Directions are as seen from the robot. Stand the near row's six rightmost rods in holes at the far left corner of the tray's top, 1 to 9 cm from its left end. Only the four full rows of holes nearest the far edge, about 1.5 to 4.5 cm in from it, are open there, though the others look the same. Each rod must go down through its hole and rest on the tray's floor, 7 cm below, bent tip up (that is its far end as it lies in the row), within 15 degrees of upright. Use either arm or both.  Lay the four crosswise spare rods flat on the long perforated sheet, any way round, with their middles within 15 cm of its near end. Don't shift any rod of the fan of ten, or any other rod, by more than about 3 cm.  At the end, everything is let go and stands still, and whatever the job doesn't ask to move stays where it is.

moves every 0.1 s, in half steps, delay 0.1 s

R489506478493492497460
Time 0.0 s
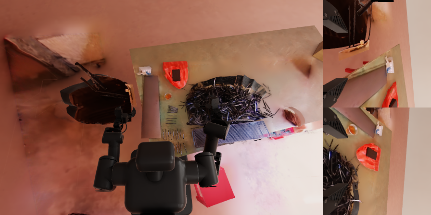C572 R567771362475558578595500530108e569762239 L422810355507560579599503489108e415767219

R480510458489482496460
R464518426482468492460
R456526403474460488460
R450528393474454484460
R447528389473450482460
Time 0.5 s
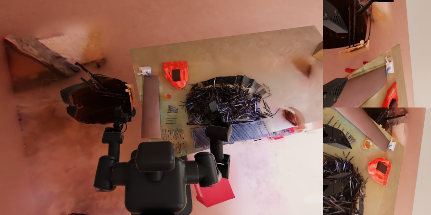C572 R559774347462570561585501552057e581757235 L422810355507560579599503489108e415767219

R445530388473448480462
R445530390474446477476
R444528394476444477487
R444526396478442476495
R444524402481438474500
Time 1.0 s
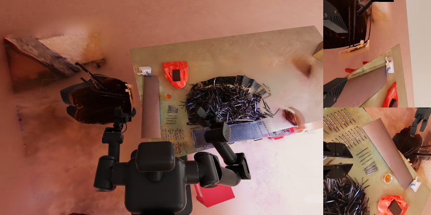C572 R544781318457588520549504587013e603739237 L422810355507560579599503489108e415767219

R443524407483436473500
R447520416488434474500
R450518421490434476500
R453516431494432477500
R455516439497428478500
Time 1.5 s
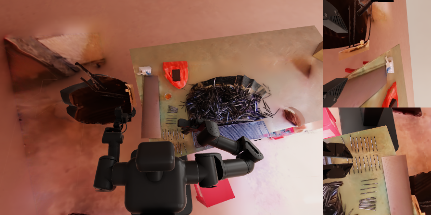C572 R531786298472596492502509600013e611725255 L422810355507560579599503489108e415767219

R458520444499422480500e470486600
R458524446501416479500e461494594
R467530455505414485500e468494571
R475532463504416489500
R491534478501424496500
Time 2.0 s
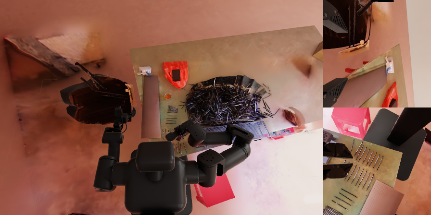C572 R521792285497598482437512577013e606722273 L422810355507560579599503489108e415767219

R497538486499428502500
R511546493494432508500
R521554495488432511500
R537562501482436510500
R546570501476440510500
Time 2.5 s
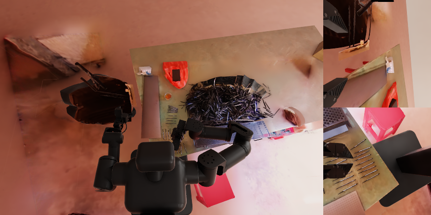C572 R522802282501597476404508527013e604720277 L422810355507560579599503489108e415767219

R556578501469444509500
R563584495465448506500
R563582495466458502500
R556574493469464499500
R542554494477476497500
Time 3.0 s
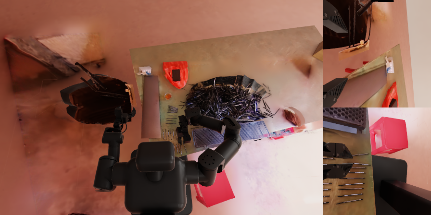C572 R536821280511587452402501479013e594726285 L422810355507560579599503489108e415767219

R530538495485486495500
R516520498493494497500
R506508499
hold
hold
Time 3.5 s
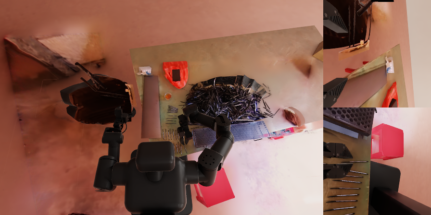C572 R541828279517582446405500470013e585732289 L422810355507560579599503489108e415767219

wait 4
R497512497
R495522495
R495516497
R498514500
R499516502
R498516500
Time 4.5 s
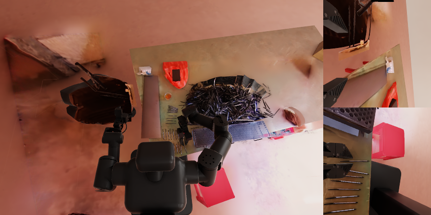C572 R541832278518582445405500469013e583734289 L422810355507560579599503489108e415767219

R497512503
R499512502
R499510502
R499510502
R497508503
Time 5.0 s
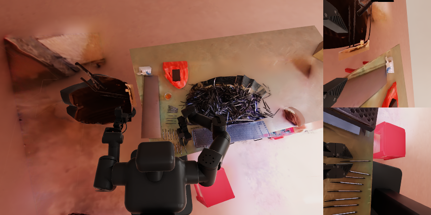C572 R541835278518582445405500469013e581735289 L422810355507560579599503489108e415767219

R499504502500500500487
R498502500500500500487
R500502502500500500492
hold
hold
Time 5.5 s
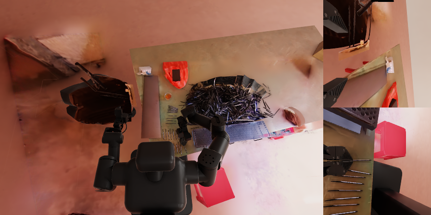C572 R540836278517582445405499469001e580736289 L422810355507560579599503489108e415767219

hold
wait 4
R502502501502500500514
R502502501502500500508
R500500502500500498506
hold
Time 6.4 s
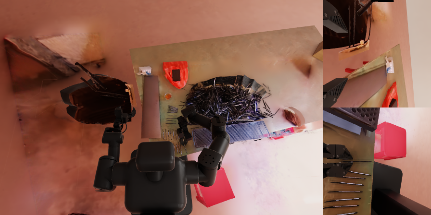C572 R541836278518582445405500468008e580736289 L422810355507560579599503489108e415767219

hold
hold
R496504501
R496506501
R496506501500502500492
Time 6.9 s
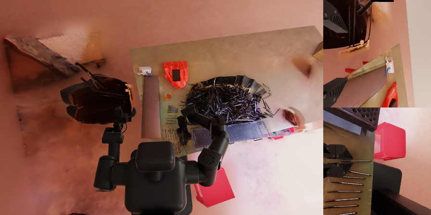C572 R541836278518582445405500468008e579736289 L422810355507560579599503489108e415767219

R496506501502502500492
R500502500
hold
hold
hold
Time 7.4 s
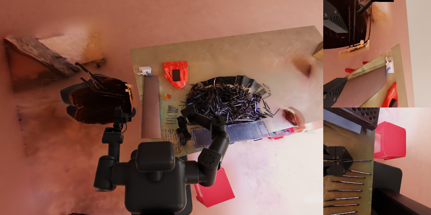C572 R540836278518582445405500469001e580736289 L422810355507560579599503489108e415767219

hold
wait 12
R503482505511502502499 L519500485498508500460
R505462511522502505499 L538500468499514502460
R505434519535504510499 L568502447495524505460
R504418526546504512499 L589502434493534506460e443478468
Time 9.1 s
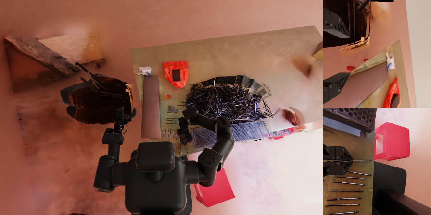C572 R541832280516588455405502470001e589731285 L427810351511562578598504483081e412766217

R510404526551504515499 L607502433493540506460e436476482
R514400523553504516499 L610506435494540508460
R523402525555504514499 L621506438493542506463
R524406523555504514499 L622506444491544506477
R530414524557504513499 L623506456493546506488
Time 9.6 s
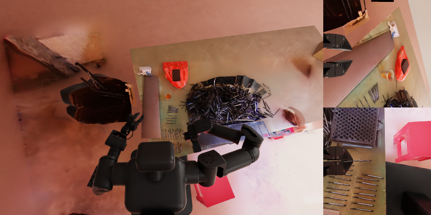C572 R546807289503600505403504476001e614706262 L457812334535569564584507447018e401762218

R536420520557506513499 L621506463493548506495
R539432515555506514499 L618514468492548508500
R544446510552506512499 L616518477494548510500
R548466505552506510499 L611522484494550508500
R552484502550508513499e491452469 L603528486492552508500
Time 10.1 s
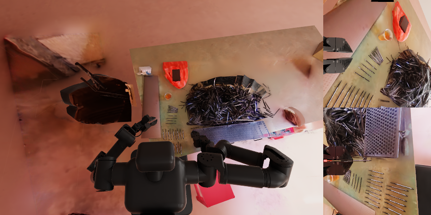C572 R554791298493585553402503481001e621682239 L484814326552574543558506419013e398762236

R550508496544508512499e501504504 L591534495492554510500
R551528488535506510499 L586540498492556510500
R533530492524504507499 L561544504493550512500
R523528494515504503499 L543544506495544512500
R510514498509502502499 L522534507496530507500
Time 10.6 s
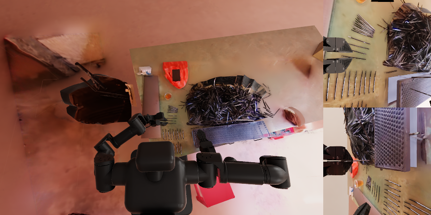C572 R564791301490559580401500487001e621684238 L505823324559580510514501401013e404759263

R503508497 L507526504497520505500
L500516502499510502500
L500506502
hold
hold
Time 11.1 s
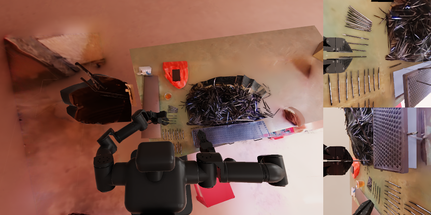C572 R565793300490557581401500487001e621688239 L507828324558582501502500400013e408757270

hold
R497512507 L501514496
R492522510 L502528491500502502500
R492516508 L500526490
R497510503 L501520494
R502508501 L500520500
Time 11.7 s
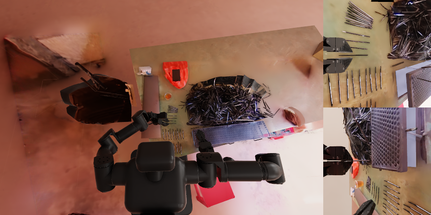C572 R564796302490557581401500487001e621691241 L508832323557582500501500400013e409757270

R500508502 L500522498
L498514499
R500506502 L498510500
R502512501 L500508502
R500516500 L500508500
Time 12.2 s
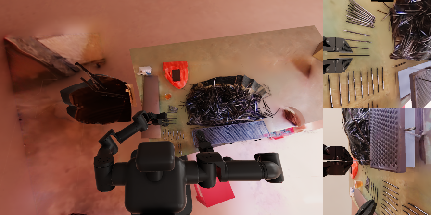C572 R564798302490557581401500487001e621693242 L507835323557582500501500400013e410758270

R500510500 L500506500
L500508500
L500510500
L500506498500500500487
L500504498500500500487
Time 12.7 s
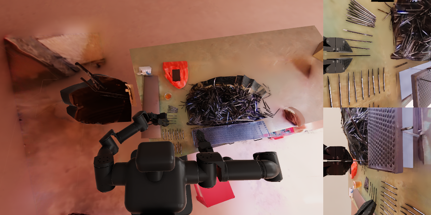C572 R564799302490557581401500487001e621695243 L508836323557582500501500400009e411758269

L500502498500500500492
hold
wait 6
R500534500 L493486497
R500568500 L488468495
R497570497 L470452487
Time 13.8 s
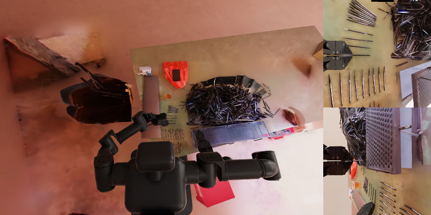C572 R564805302490557582401500488001e621698244 L506834322556583500501500400002e407757268

R499556494 L454446478
R500536492 L428458466
R499520496 L420464457
R499508496498500500514 L411478453
R501504496498500500512 L413484453
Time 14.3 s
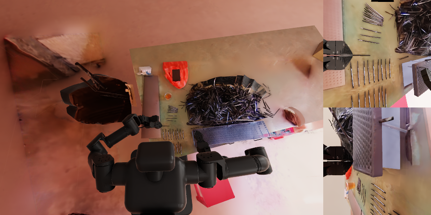C572 R564812302490557582401500487002e619706248 L490826315557582500501500400002e392754261

R500486492487500499509 L411494453
R499470488477500497500 L411502453
R496440491467502498500 L420512459
R493424489456504496500 L430518465
R483414490450502496500 L456520478
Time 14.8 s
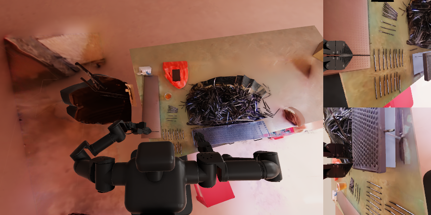C572 R565808297492575566401500489011e621692242 L468827303557582500500500400002e375745248

R476412493450500497500 L473524490
R468422495450498497500 L491514498
R466434496449498494500e503512549 L495504503
R455454494447498494500e506558587 L499498504
R450470487443498495500 L499498504
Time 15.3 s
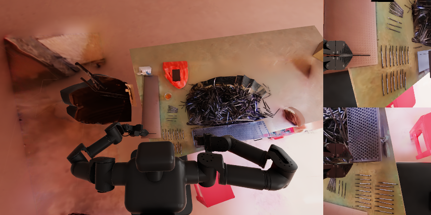C572 R559792289498599515400499493011e619684243 L464831300557582500501500400002e373743245

R441500483444498497500 L499498504
R438524482444500499500 L499498504
R433558471444500499500 L501498504
R433582469448502498500 L501498504
R437606461452502499500
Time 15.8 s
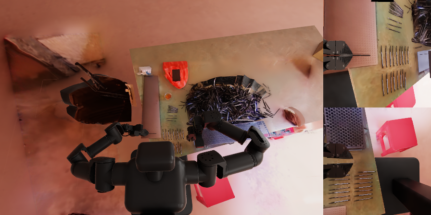C572 R544800283501594466400500495011e611713266 L464831301557582500501500400002e373743245

R447620465458500498500
R462616468468500497500
R469608474477500497500
R484580483485500497500
R489554486491500498500e462522521
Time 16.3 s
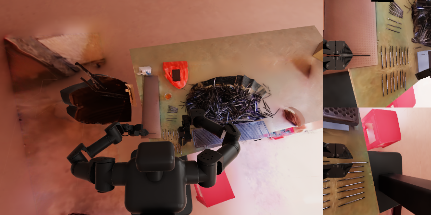C572 R535824277502583445400500495011e595734277 L464831301557582500501500400002e373743245

R496526493e485504514
R502508500
hold
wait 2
R500516498 L500510500
R500532498 L500520500
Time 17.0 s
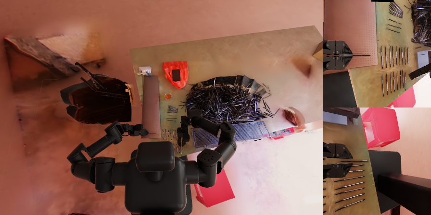C572 R534830276503582443400500495011e590737279 L464832301557582501501500400002e373743245

R499532496 L500520498
R501524494 L499514496
R499516494 L501508498
R499510494 L501504496
R499504494499498502488 L501502498500500500514
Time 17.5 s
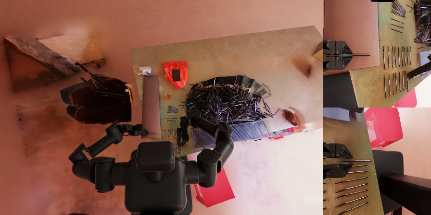C572 R534835276503582443400500496011e587739280 L463834301557582500501500400002e374745245

R501502496498498500488 L501502498500500500512
R501502496500500500493 L501500498500500500510
hold
hold
hold
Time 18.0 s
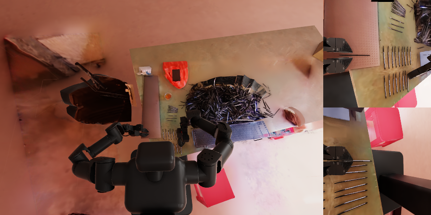C572 R534836276503582443400500495001e589738279 L463834301557582500501500400013e374745246

hold
R501484504510500500499 L502486501
R502468510521500501499 L505474503
R507438519536498506499 L525460517500502498500
R512420526547498507499 L540454530
R524406531553498506499 L557458542501502498500
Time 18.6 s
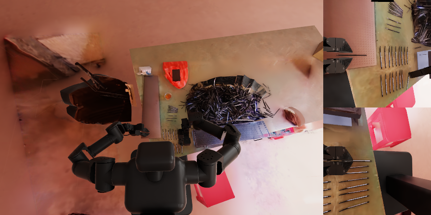C572 R536826280502593464400500494001e600728272 L468828303557582499500499400013e376746248

R530404532557498505499 L562466545
R541406533557496507499 L566476546502504500500
R547410532555496505499 L564484546
R557418534556498503499 L564490546
R559426531557498505499 L564494546
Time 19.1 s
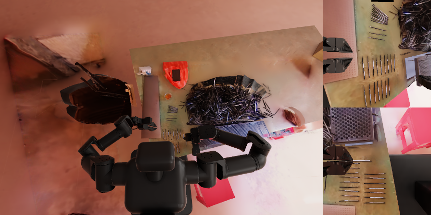C572 R546804291497599516400498492001e618701255 L484823314557582499498500400013e387752258

R567440523554496504499 L564500546500502500500
R571450520554498502499 L564504546
R571470514554500502499 L563510547
R568486510552500504499 L562514545500502502500
R564510501544502504499 L552522539500504502500
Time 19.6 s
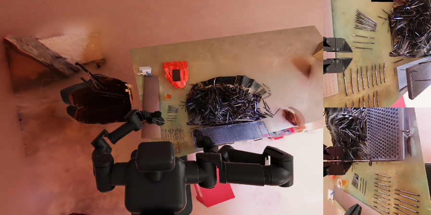C572 R560792301492578562401499488001e620676241 L499824324558582499497500400013e401755268

R556524501540502503499 L545528533
R534528498527500502499 L524530521
R524526496517500502499 L511524512498502500500
R511512502509500502499 L499514506
R506508499 L499504504
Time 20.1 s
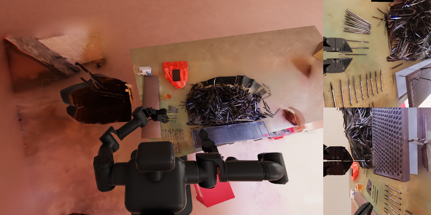C572 R569795303490558581401499488001e621686241 L507829329557582497495500400013e412756274

hold
hold
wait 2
R500504498 L502516500
R501510498 L502532500500498500500
R501518498 L500534498
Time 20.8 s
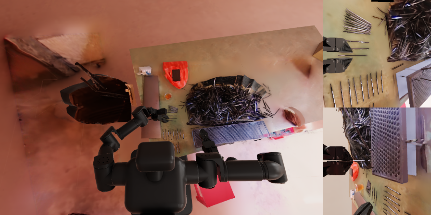C572 R570796302490557581401499488001e621688242 L507831330557582497495500400013e413756274

R502524500 L497526497
R500548498 L498516500
R500570498 L498512500
R498568499 L500506500500500500487
R500554498 L500504500500500500487
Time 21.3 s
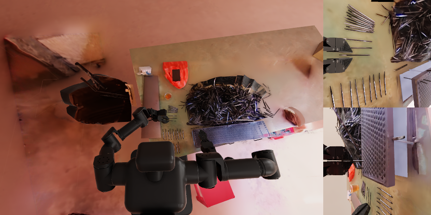C572 R570806302490557581401499488001e621698245 L507836329557582497495500400011e415756274

R502532500 L500502500500500500492
R502518500
R502508500500500498514 L494486499
R502504500500500500512 L489470496e472490503
R501492494489500498510 L468456485e444488491
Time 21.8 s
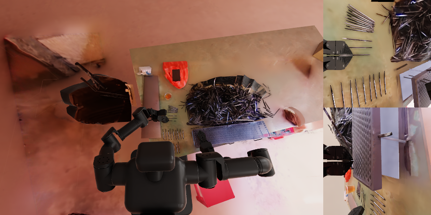C572 R570813302490557581401499488009e620701245 L506834329557582496496499400002e411756272

R500484490477500497500 L447452476
R494466491462502495500 L427460460
R490456492451502493500 L417468454
R474448494447500494500 L408482450
R464450496445498495500 L408488450
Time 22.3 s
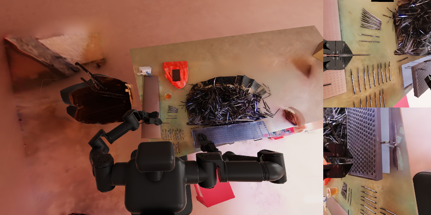C572 R569809294495586551401500490012e621688244 L488825320557582497495499400002e393752265

R451458499446496496500 L408498450
R446464507447496494500e499552558 L408506452
R433482506447496494500 L419516455
R424496500446496496500 L430522463
R412518492444498497500 L455524476
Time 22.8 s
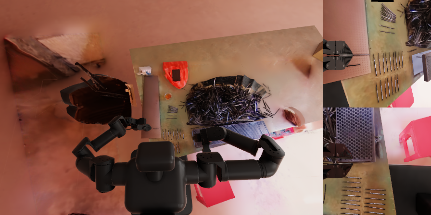C572 R558805288501600503401501489012e619695253 L468827309557582497495500400002e378746254

R408530493446500496500 L472528488
R402554484446500498500 L489516496
R405572480448500496500 L493508497
R423582477456500496500
R438586480466498496500
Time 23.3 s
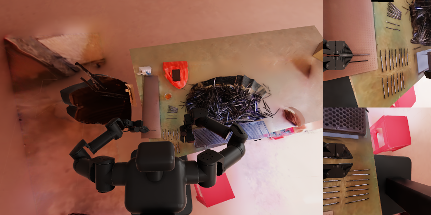C572 R536817283504590456401500489012e599729275 L464831307558582497495499400002e375744251

R466568486479498497500
R477548491485500499500e447514537
R492522500494502499500e476494528
R504504507
R501498506
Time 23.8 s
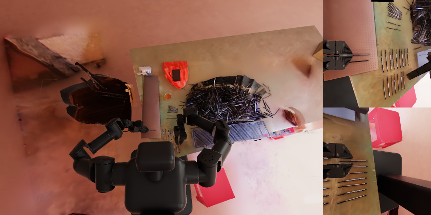C572 R529830279506582443401500489012e584739283 L463831307557582497495499400002e375744251

hold
hold
hold
hold
hold
hold
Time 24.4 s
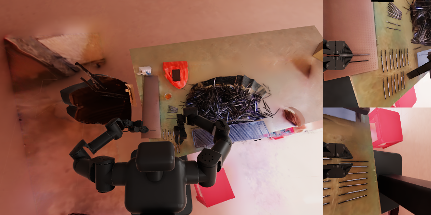C572 R529829280506582443401500489012e584738284 L463831307557582497495500400002e375744251

hold
R500516498 L498510500
R501532498 L499520502
R501532496 L500520500
R501524494 L502514500
R499516496e488498511 L500508500
R501512496e493494512 L500504500
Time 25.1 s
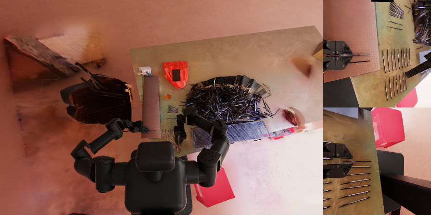C572 R529835279505582443401499490012e581740284 L463834307557582497495500400002e376745251

R504504501501498498487 L500502500500498500514
R502502501501498498487 L500502500500498500512
R500502500500498500492 L500500500500500500510
hold
hold
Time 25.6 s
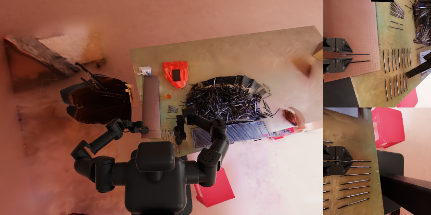C572 R529836279506582443401499488001e581739285 L463835307557582497496500400012e376745251

hold
hold
R501482506511500502499 L505486503
R502462510521500501499 L507472504
R512430516536500506499 L526460516
R519412518547498507499 L543456527500498500500
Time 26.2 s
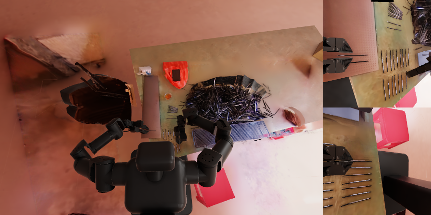C572 R530831282506588453401501489001e588734282 L464831307557582497496499400013e377745252

R534402523551498508499 L564458536
R542400523554498510499 L569466541
R561406523555500507499 L571478541
R567410521555498507499 L569486541502498500500
R576420519553498506499 L569492541
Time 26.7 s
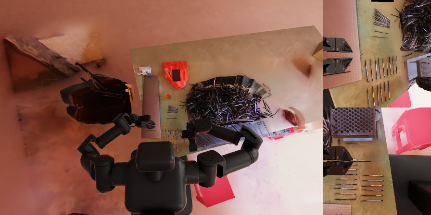C572 R541808290499600500401499489001e613710264 L479823317557582498497500400013e385749260

R583428519553500506499 L570496543
R589442518554500504499 L570500543
R593456509554500504499 L568504543
R591476503552502504499 L567512542
R592494499550504504499e489456472 L565516542498498500500
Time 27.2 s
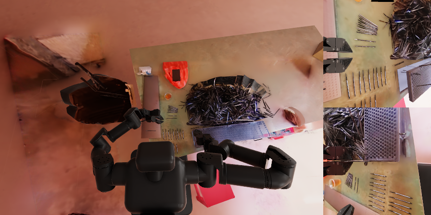C572 R562790302492581557401500486001e620677238 L499823328558582499498500400013e402753271

R579518494542504504499e505518505 L558524536
R567536488536502504499 L549528532500498502500
R541534492528502504499 L527530518
R529532493517502502499 L514526509
R512518497508500500499 L501518504
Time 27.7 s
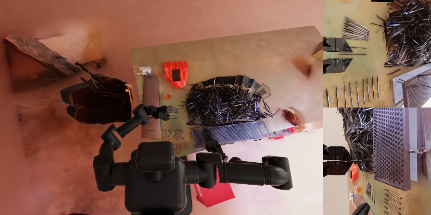C572 R575793303490559580401499488001e621681237 L509828334557582499499500400013e414754277

R505510497 L502506501
hold
hold
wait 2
R502510500 L502516500500498500500
R502518501 L502532500500496500500
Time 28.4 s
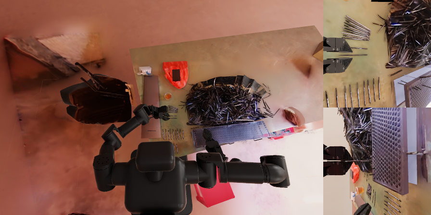C572 R576795303490557582401500488001e621686239 L509830335557582500499500400013e416754277

R500524502 L499536496
R500526500 L499528496
R500550498 L500516498
R500572498 L500510498
R498568499 L500506498500500500487
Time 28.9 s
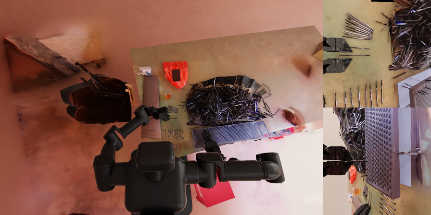C572 R576803303490557582401500488001e621692242 L509836335557582500501500400013e418755277

R500554498 L500504498500500500487
R501534496 L500502498500500500492
R501520496 Le494492508
R503510495498500500514 L495486495e479490507
R503506495498500500512 L485468495
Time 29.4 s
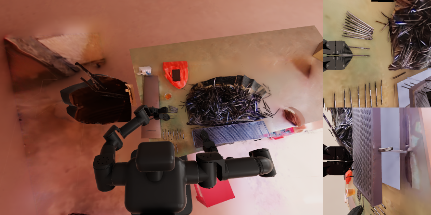C572 R575813304490557582401500488002e620702246 L509836335557582500501500400002e416755277

R502496491487500499510 L467454483
R501488485475502498500 L448450471
R495470489460504497500 L425462460
R485464487450502496500 L417468452
R469456491446502496500 L407482448
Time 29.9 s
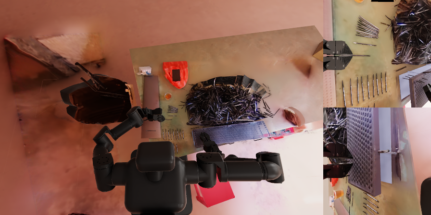C572 R575812297493579560401499490012e621690242 L493826328557582501501500400002e399752271

R455458494444500497500 L405488447
R439466496446498496500e501510539 L407498446
R430472500446498496500e500558570 L406504450
R415492489444498497500 L417514454
R408500495446500496500 L427520462
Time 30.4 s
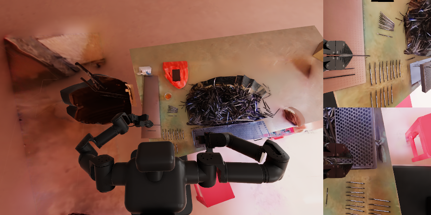C572 R562807289499600509400500493012e618693250 L469827316557582501500501400002e380746259

R395516490444500499500 L456524471
R390528487445500501500 L474526486
R387548482449502500500 L490516494
R389562473448502498500 L495506497
R407572471454500497500
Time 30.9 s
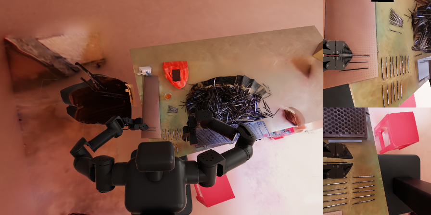C572 R536816284501592460400499495012e603723274 L463831312557582500500500400002e376744254

R424578475464500496500
R454564480475500498500
R474546484484500500500
R492524492492502500500
R496508493
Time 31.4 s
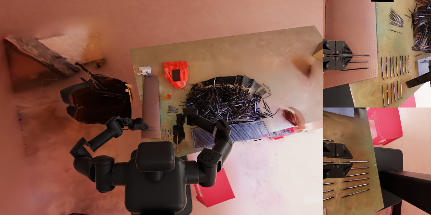C572 R525829280503582443400500495012e585738283 L463831312557582500501500400002e376743254

R499500496
R499500496
R499500496
R499500496
hold
hold
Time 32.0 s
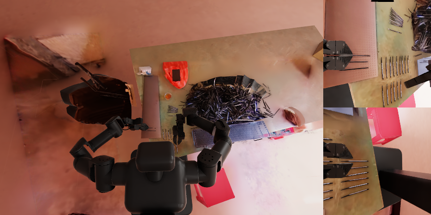C572 R525829280502582443400499495012e584739283 L463831312557582500501500400002e376743254

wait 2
R500516498 L500510500
R498532499 L500520500
R500534498 L500522500
R502524500 L500516498
R502516500 L500510498
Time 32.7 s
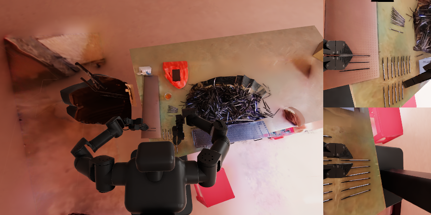C572 R525834279502582442400499495012e581740284 L463834312557582500501500400002e376744254

R502512500 L500506500
R502506500501500498487e498494509 L502502500500500500514
R502502500501500498487e500494508 L502502500500500500512
R503500503501498498492 L502502500500500500510
R505500503
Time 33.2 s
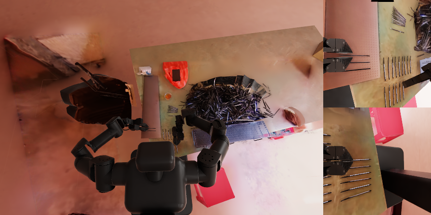C572 R525836279502582443400499496001e580740284 L463834312557582500501500400011e377745254

R503500503
R501500504
hold
R501484506511500502499 L503486503
R502468510521500503499 L507472504
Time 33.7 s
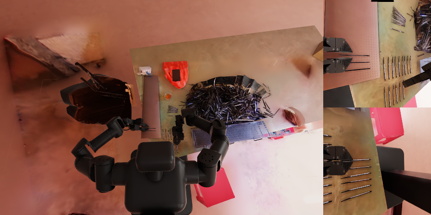C572 R525835280503584445400500495001e584738283 L463834312557582500501500400013e377745255

R508438515536500506498 L527456518
R514422515547498505499 L544452529500504500500
R526408516553496506499 L563456539
R534404514555496507499 L568466543
R544408514555498507499 L570478543
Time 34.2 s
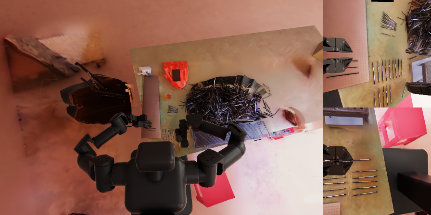C572 R530819285501598480400499493001e603725273 L472826318557582499500499400013e381746260

R552412512555498505499 L568484543
R562420510554498504499 L568490543500502500500
R565428507555498505499 L568494545
R571442504552498504499 L568498545
R576452498552498502499 L566502544500502500500
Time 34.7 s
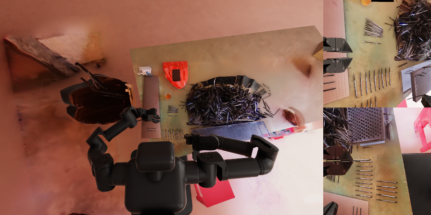C572 R545797294494592538401498490001e620695250 L492823330557582499499500400013e398750272

R575472496552500504499 L566508544
R576488490550500504499 L564514546
R571510487544500502499e502514500 L556520538
R560528486537500501499e506558515 L547526532500502500500
R537530491527500502499 L525528521
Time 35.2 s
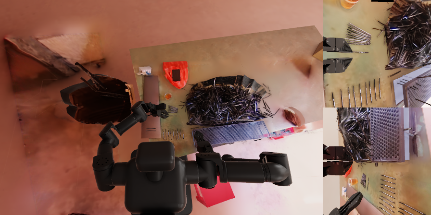C572 R560791298491566574401499488001e621681241 L507826339558582498497500400013e413751281

R524528490517500502499 L509526512
R509514496509500502499 L499516506
R505510495 L500504502
R499502496
hold
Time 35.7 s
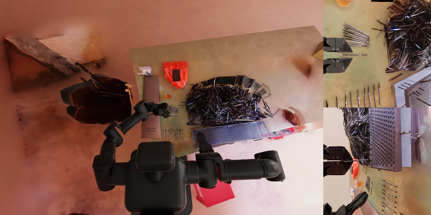C572 R564795298490557582401500488001e621691243 L510830341558582498497500400013e419751283

hold
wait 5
R498506500 L500516500
R496510499 L500532500
R498512499 L500534498
R500512500 L499526496
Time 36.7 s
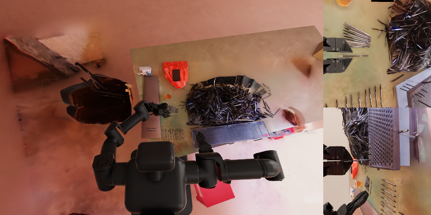C572 R564796297490557581401499488001e621693243 L510833341558582498497501400013e420751283

R500518502 L500516498
R500524502 L501512498
R502550501 L501508498500498500487
R504572501 L501504498500500500487
R502568500 L501502496498500500492e496492509
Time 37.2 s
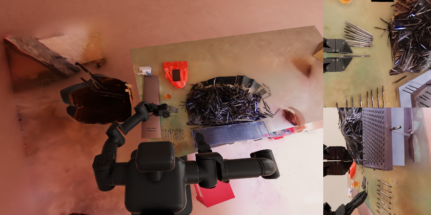C572 R564804297490557582401499488001e621699245 L510836341558582499497501400005e422751282

R502554500 Le496490509
R502532500 L489486498
R502518500 L486468495
R502508500500500500514 L467454481
R502504500500500500512 L449450469
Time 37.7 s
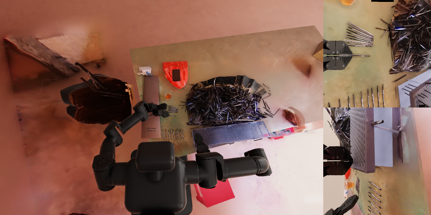C572 R564813297490557582401500488002e619708246 L507832340557582499498500400002e416750282

R501496496487500499509 L424462456
R502488489475500498500 L418470450
R495474489462500495500 L407484444
R489464490451502493500 L408490444
R472456496446500496500 L408500444
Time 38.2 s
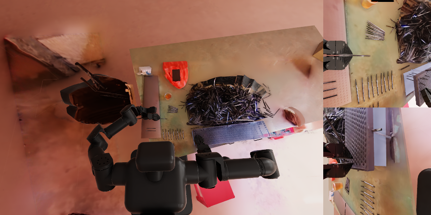C572 R564813291494579561401500489011e621697246 L483825329557582499497501400002e392747272

R461458501446500496500 L409506446
R448464508448498496500 L417516452
R439470510448498496500 L428522457
R428482515448498496500 L458526469
R419496515448498496500 L477526481
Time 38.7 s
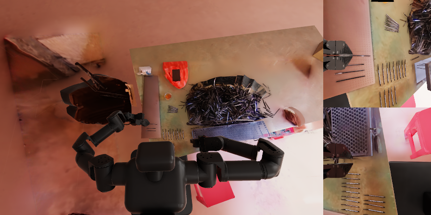C572 R553808284500600509400500491011e618698253 L464829319557582499497501400002e378743261

R406514510448498498500 L494516491
R400526505446500498500 L495510495
R399544497446502498500e393636587 L499502496
R399560491448500496500e377620579 L501502496
R409572482454502499500 L501502496
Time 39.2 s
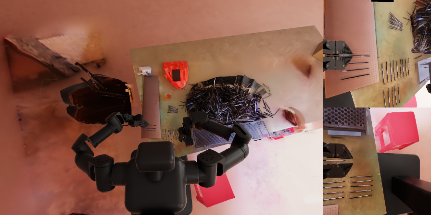C572 R530816282503592460400500491011e599728275 L462831319557582499497500400002e377742260

R428576484464500496500 L503502495
R458562489476500495500
R475546491485500497500e442514532
R492522500494502499500e476496522
R502504508
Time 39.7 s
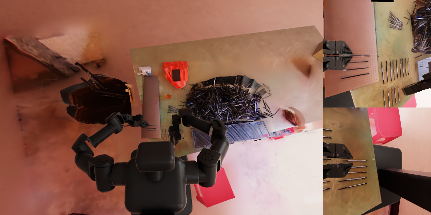C572 R519829278505582443400500491011e580741284 L463831318557582498497500400002e377742260

R499498506
R499498504
R499498504
R499498504
hold
hold
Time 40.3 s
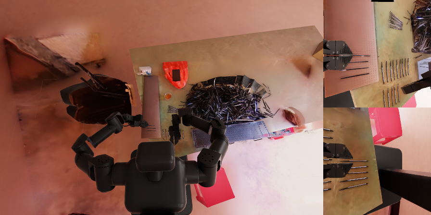C572 R519829279505582443400500492011e579740285 L463831318557582498497500400002e377743260

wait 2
R500516500 L500510500
R500532498 L500520500
R501532496 L502520500
R501524494 L501514498
R501516496 L502506500
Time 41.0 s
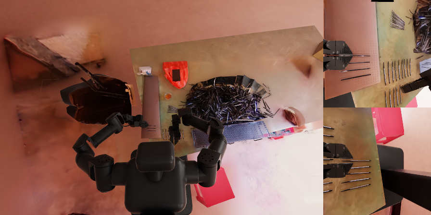C572 R519834280504582443400500492011e577741286 L462834318557582498497500400002e378743260

R501512494e494496510 L502504500
R501508494500500500488e496494509 L504502499500500500514
R502502501500498498488 L503500497500500500512
R502500501500500498493 L503500497500502500510
L503500497
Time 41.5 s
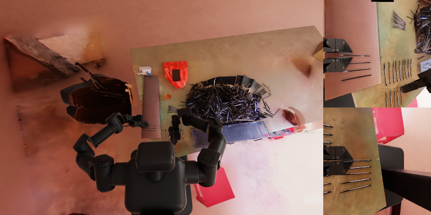C572 R519836279505582442400500492001e576741287 L462834318557582498498500400012e379744260

hold
hold
hold
R501484504513500501499 L499484502
R502466510523498503499 L497468503
R512436516536498506499 L484442512
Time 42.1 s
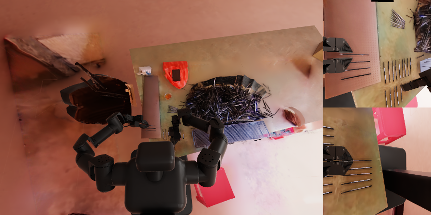C572 R520833280505586450400501491001e583737284 L462832318557582498497499400013e377742260

R523420519547498507499 L474428519
R540408519553498508499 L458426531502500500540
R551406515555498507499 L449430535502500500540
R565410515555500507499 L438440542502498500540
R573414513553498508499 L437446546502498500525
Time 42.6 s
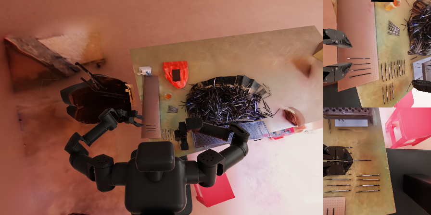C572 R530812287500600496400499491001e607718269 L452816324557582497497499400051e371735260

R583422513553498506499 L429454548502498500514
R589430512552500504499 L427456548502500500506
R596442508552500504499 L430466543
R599454503552500504499 L438470542
R600474497552502502499 L454480530
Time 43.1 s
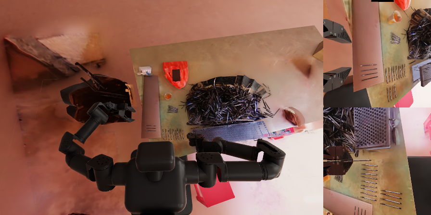C572 R549796295493590543401498488001e621689246 L437807333558582497496499400064e368729262

R597490493550502503499 L468486522
R584512490544502504499e502508500 L484492510
R574526491540502503499e509556520 L493496506
R542532488527500502499
R528530489516500500499
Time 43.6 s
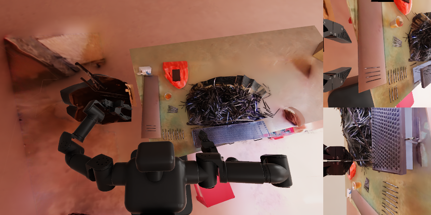C572 R568793299490562578401500488001e621681239 L432805337557582498497500400064e368728263

R512516497508500500499
R505510497
hold
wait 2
R500504498
R497504497
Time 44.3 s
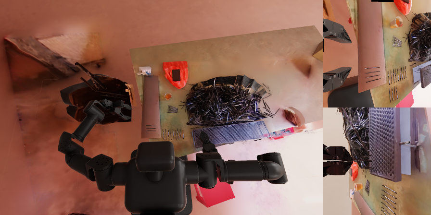C572 R570796298490557581401500488001e621688241 L432805337558582498497500400064e368728263

R498506499
R498510499
R500518500
R500524500
R500550500
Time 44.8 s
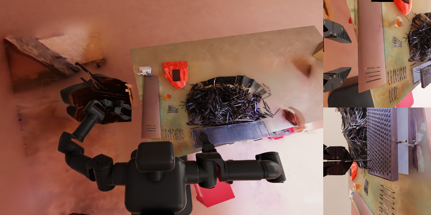C572 R570798298490557581401500488001e621692242 L432805337558582498497500400064e368728263

R502572500
R500568500
R500554500
R500532498
R501520496
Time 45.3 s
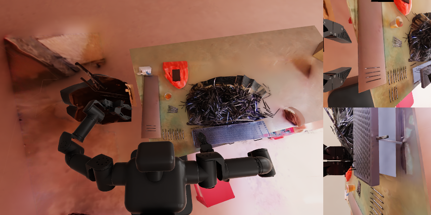C572 R570812298490557582401500488001e620704246 L432805337558582498497500400064e368728263

R503508497498500500514
R501504498498500500512
R501502498500500500509
hold
hold
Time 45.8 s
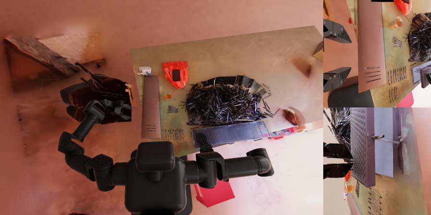C572 R570813298490557582401500488011e620705246 L432805337558582498497500400064e368728263

hold
hold
R501492494487500499500
R500482492477500497500
R495460495466502496500
R484450494456502496500
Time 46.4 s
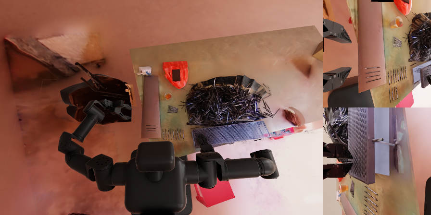C572 R570813295491568573401500488011e621697244 L432805337558582498497500400064e368728263

R468444495452500495500
R457444500450498496500
R440450506450498496500
R433456512452496495500e502540551
R414470512454494497500e499594582
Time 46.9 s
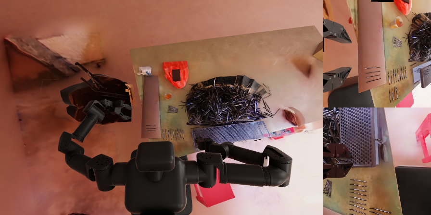C572 R560803286498597524401500490011e619686245 L432805337558582498497500400064e368728263

R412484511453496495500
R397502508452498497500
R393514507452500499500
R387532498452500499500
R388544494454498499500e394630589
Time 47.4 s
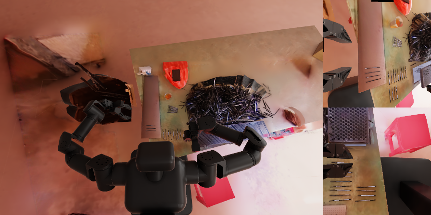C572 R540804284503598482401501489011e611714266 L432805337558582498497500400064e368728263

R392564487456498498500e383610579
R397578483458500498500
R422584484466500496500
R440584488472500496500
R465564490481500496500e423520539
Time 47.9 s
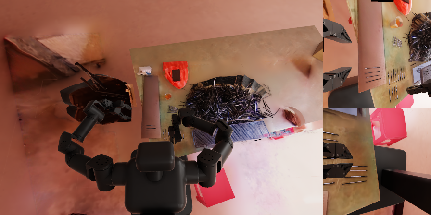C572 R516824280506585447401499488011e584738283 L432805337558582498497500400064e368728263

R480546492489500496500e448502533
R497522507
R499506504
R499498504
R499498504
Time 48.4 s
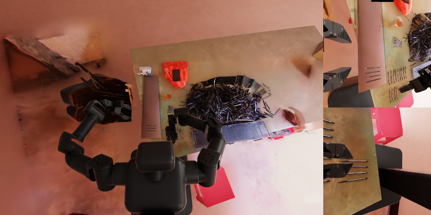C572 R513829279507582443401500488011e574741288 L432805337558582498497500400064e368728263

R499498504
R499498504
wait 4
R500516500
R501532498
R503532495
R503526493
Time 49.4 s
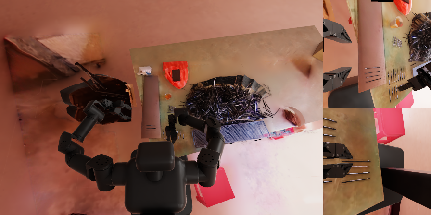C572 R514834279507582443401500488011e573741288 L432805337558582498497500400064e368728263

R501516496
R501512496e494494510
R501506496498500500488e496492509
R502502501500500500488
R502502500500500500493
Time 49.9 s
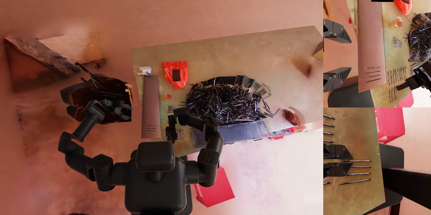C572 R513836279506582443401499489001e571742289 L432805337558582498497500400064e368728263

hold
hold
hold
R503486503510500500499
R504470509521500501499
R514442515534500506499
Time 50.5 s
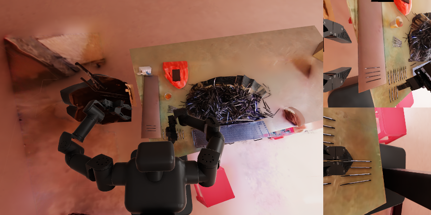C572 R514834280507586449401501489001e578738287 L432805337558582498497500400064e368728263

R523424519543500508499
R542414519547500509499
R553414516549498507499
R568418517549500507499
R572420516547500507499
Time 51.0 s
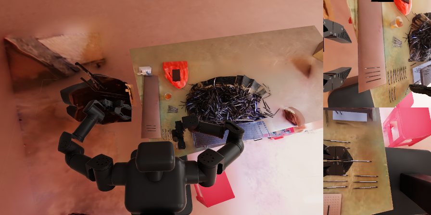C572 R524817286502599485401500488001e601725276 L432805337558582498497500400064e368728263

R586428515547500505499
R590432514547500505499
R597440512547502505499
R599446511547502505499
R602458505546502503499
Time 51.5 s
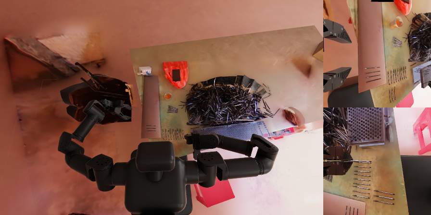C572 R548798294494594534401498488001e619693250 L432805337558582498497500400064e368728263

R603468502544502502499
R600484497544502504499
R600494499546504503499e491464480
R586514492540504503499e504520507
R566528491536502504499
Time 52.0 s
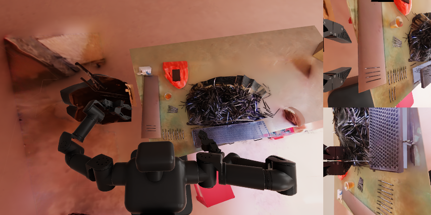C572 R568791299491571570401500487001e619674234 L432805337558582498497500400064e368728263

R540528497526502504499
R524524498517500502499
R509508504509500502499
R502506500
hold
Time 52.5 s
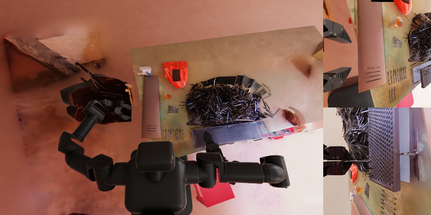C572 R576796299490558581401500488001e621685238 L432805337558582498497500400064e368728263

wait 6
R502500501
R507500503
R504504501
R504508501
R500516500
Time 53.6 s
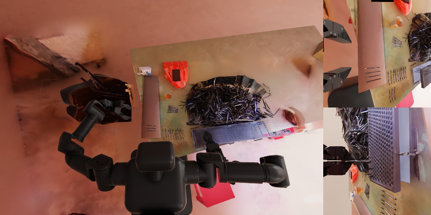C572 R577796299490557581401499488001e621687239 L432805337558582498497500400064e368728263

R500524500
R500550500
R498572499
R497568497
R497554497
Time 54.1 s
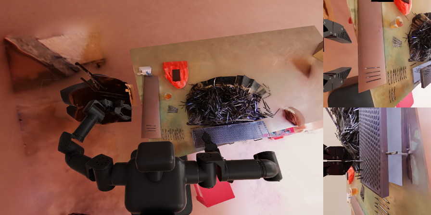C572 R577807299490557582401499489001e621696243 L432805337558582498497500400064e368728263

R501534496
R499520496
R501510496500500498514
R501504496500500498512
R501502496500498500509
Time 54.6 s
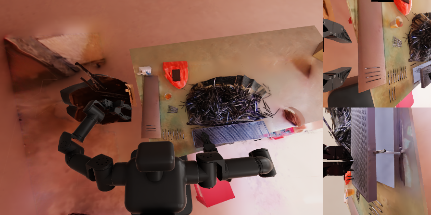C572 R576813300491557582401500489009e620703246 L432805337558582498497500400064e368728263

R501502496
R501502496
R499502494
R499502496
R502486491
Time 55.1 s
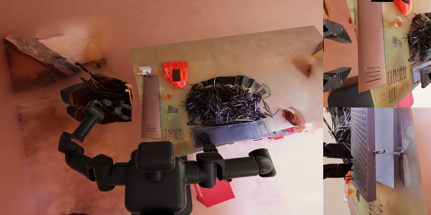C572 R576813299490557582401500488011e620702245 L432805337558582498497500400064e368728263

R501472485
R504450472
R506436464
R511432452498502499540
R510430446498502499540
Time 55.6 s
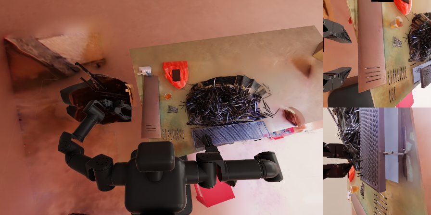C572 R577800292489557582401500487019e621692241 L432805337558582498497500400064e368728263

R508438449498502500540
R509446453500502500526e496452493
R508464465500500500515e496470501
R504478474498500500507
R502488489
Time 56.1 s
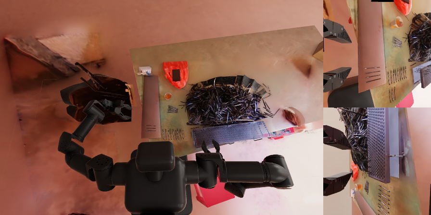C572 R578789282490557581401500488063e621681237 L432805337558582498497500400064e368728263

R501494496
hold
hold
hold
hold
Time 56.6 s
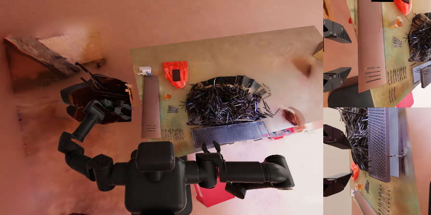C572 R578788281490558581401500488063e621680237 L432805337558582498497500400064e368728263

hold
hold
hold
hold
hold
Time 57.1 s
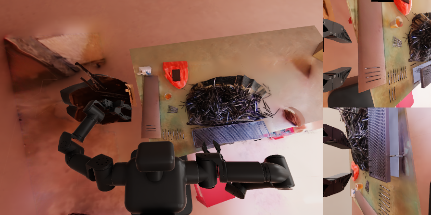C572 R578788281490557581401500488063e621680237 L432805337558582498497500400064e368728263

hold
hold
hold
hold
hold
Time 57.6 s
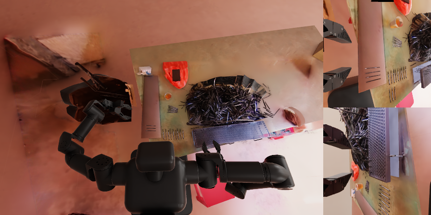C572 R578788281490557581401500488063e621680237 L432805337558582498497500400064e368728263

done
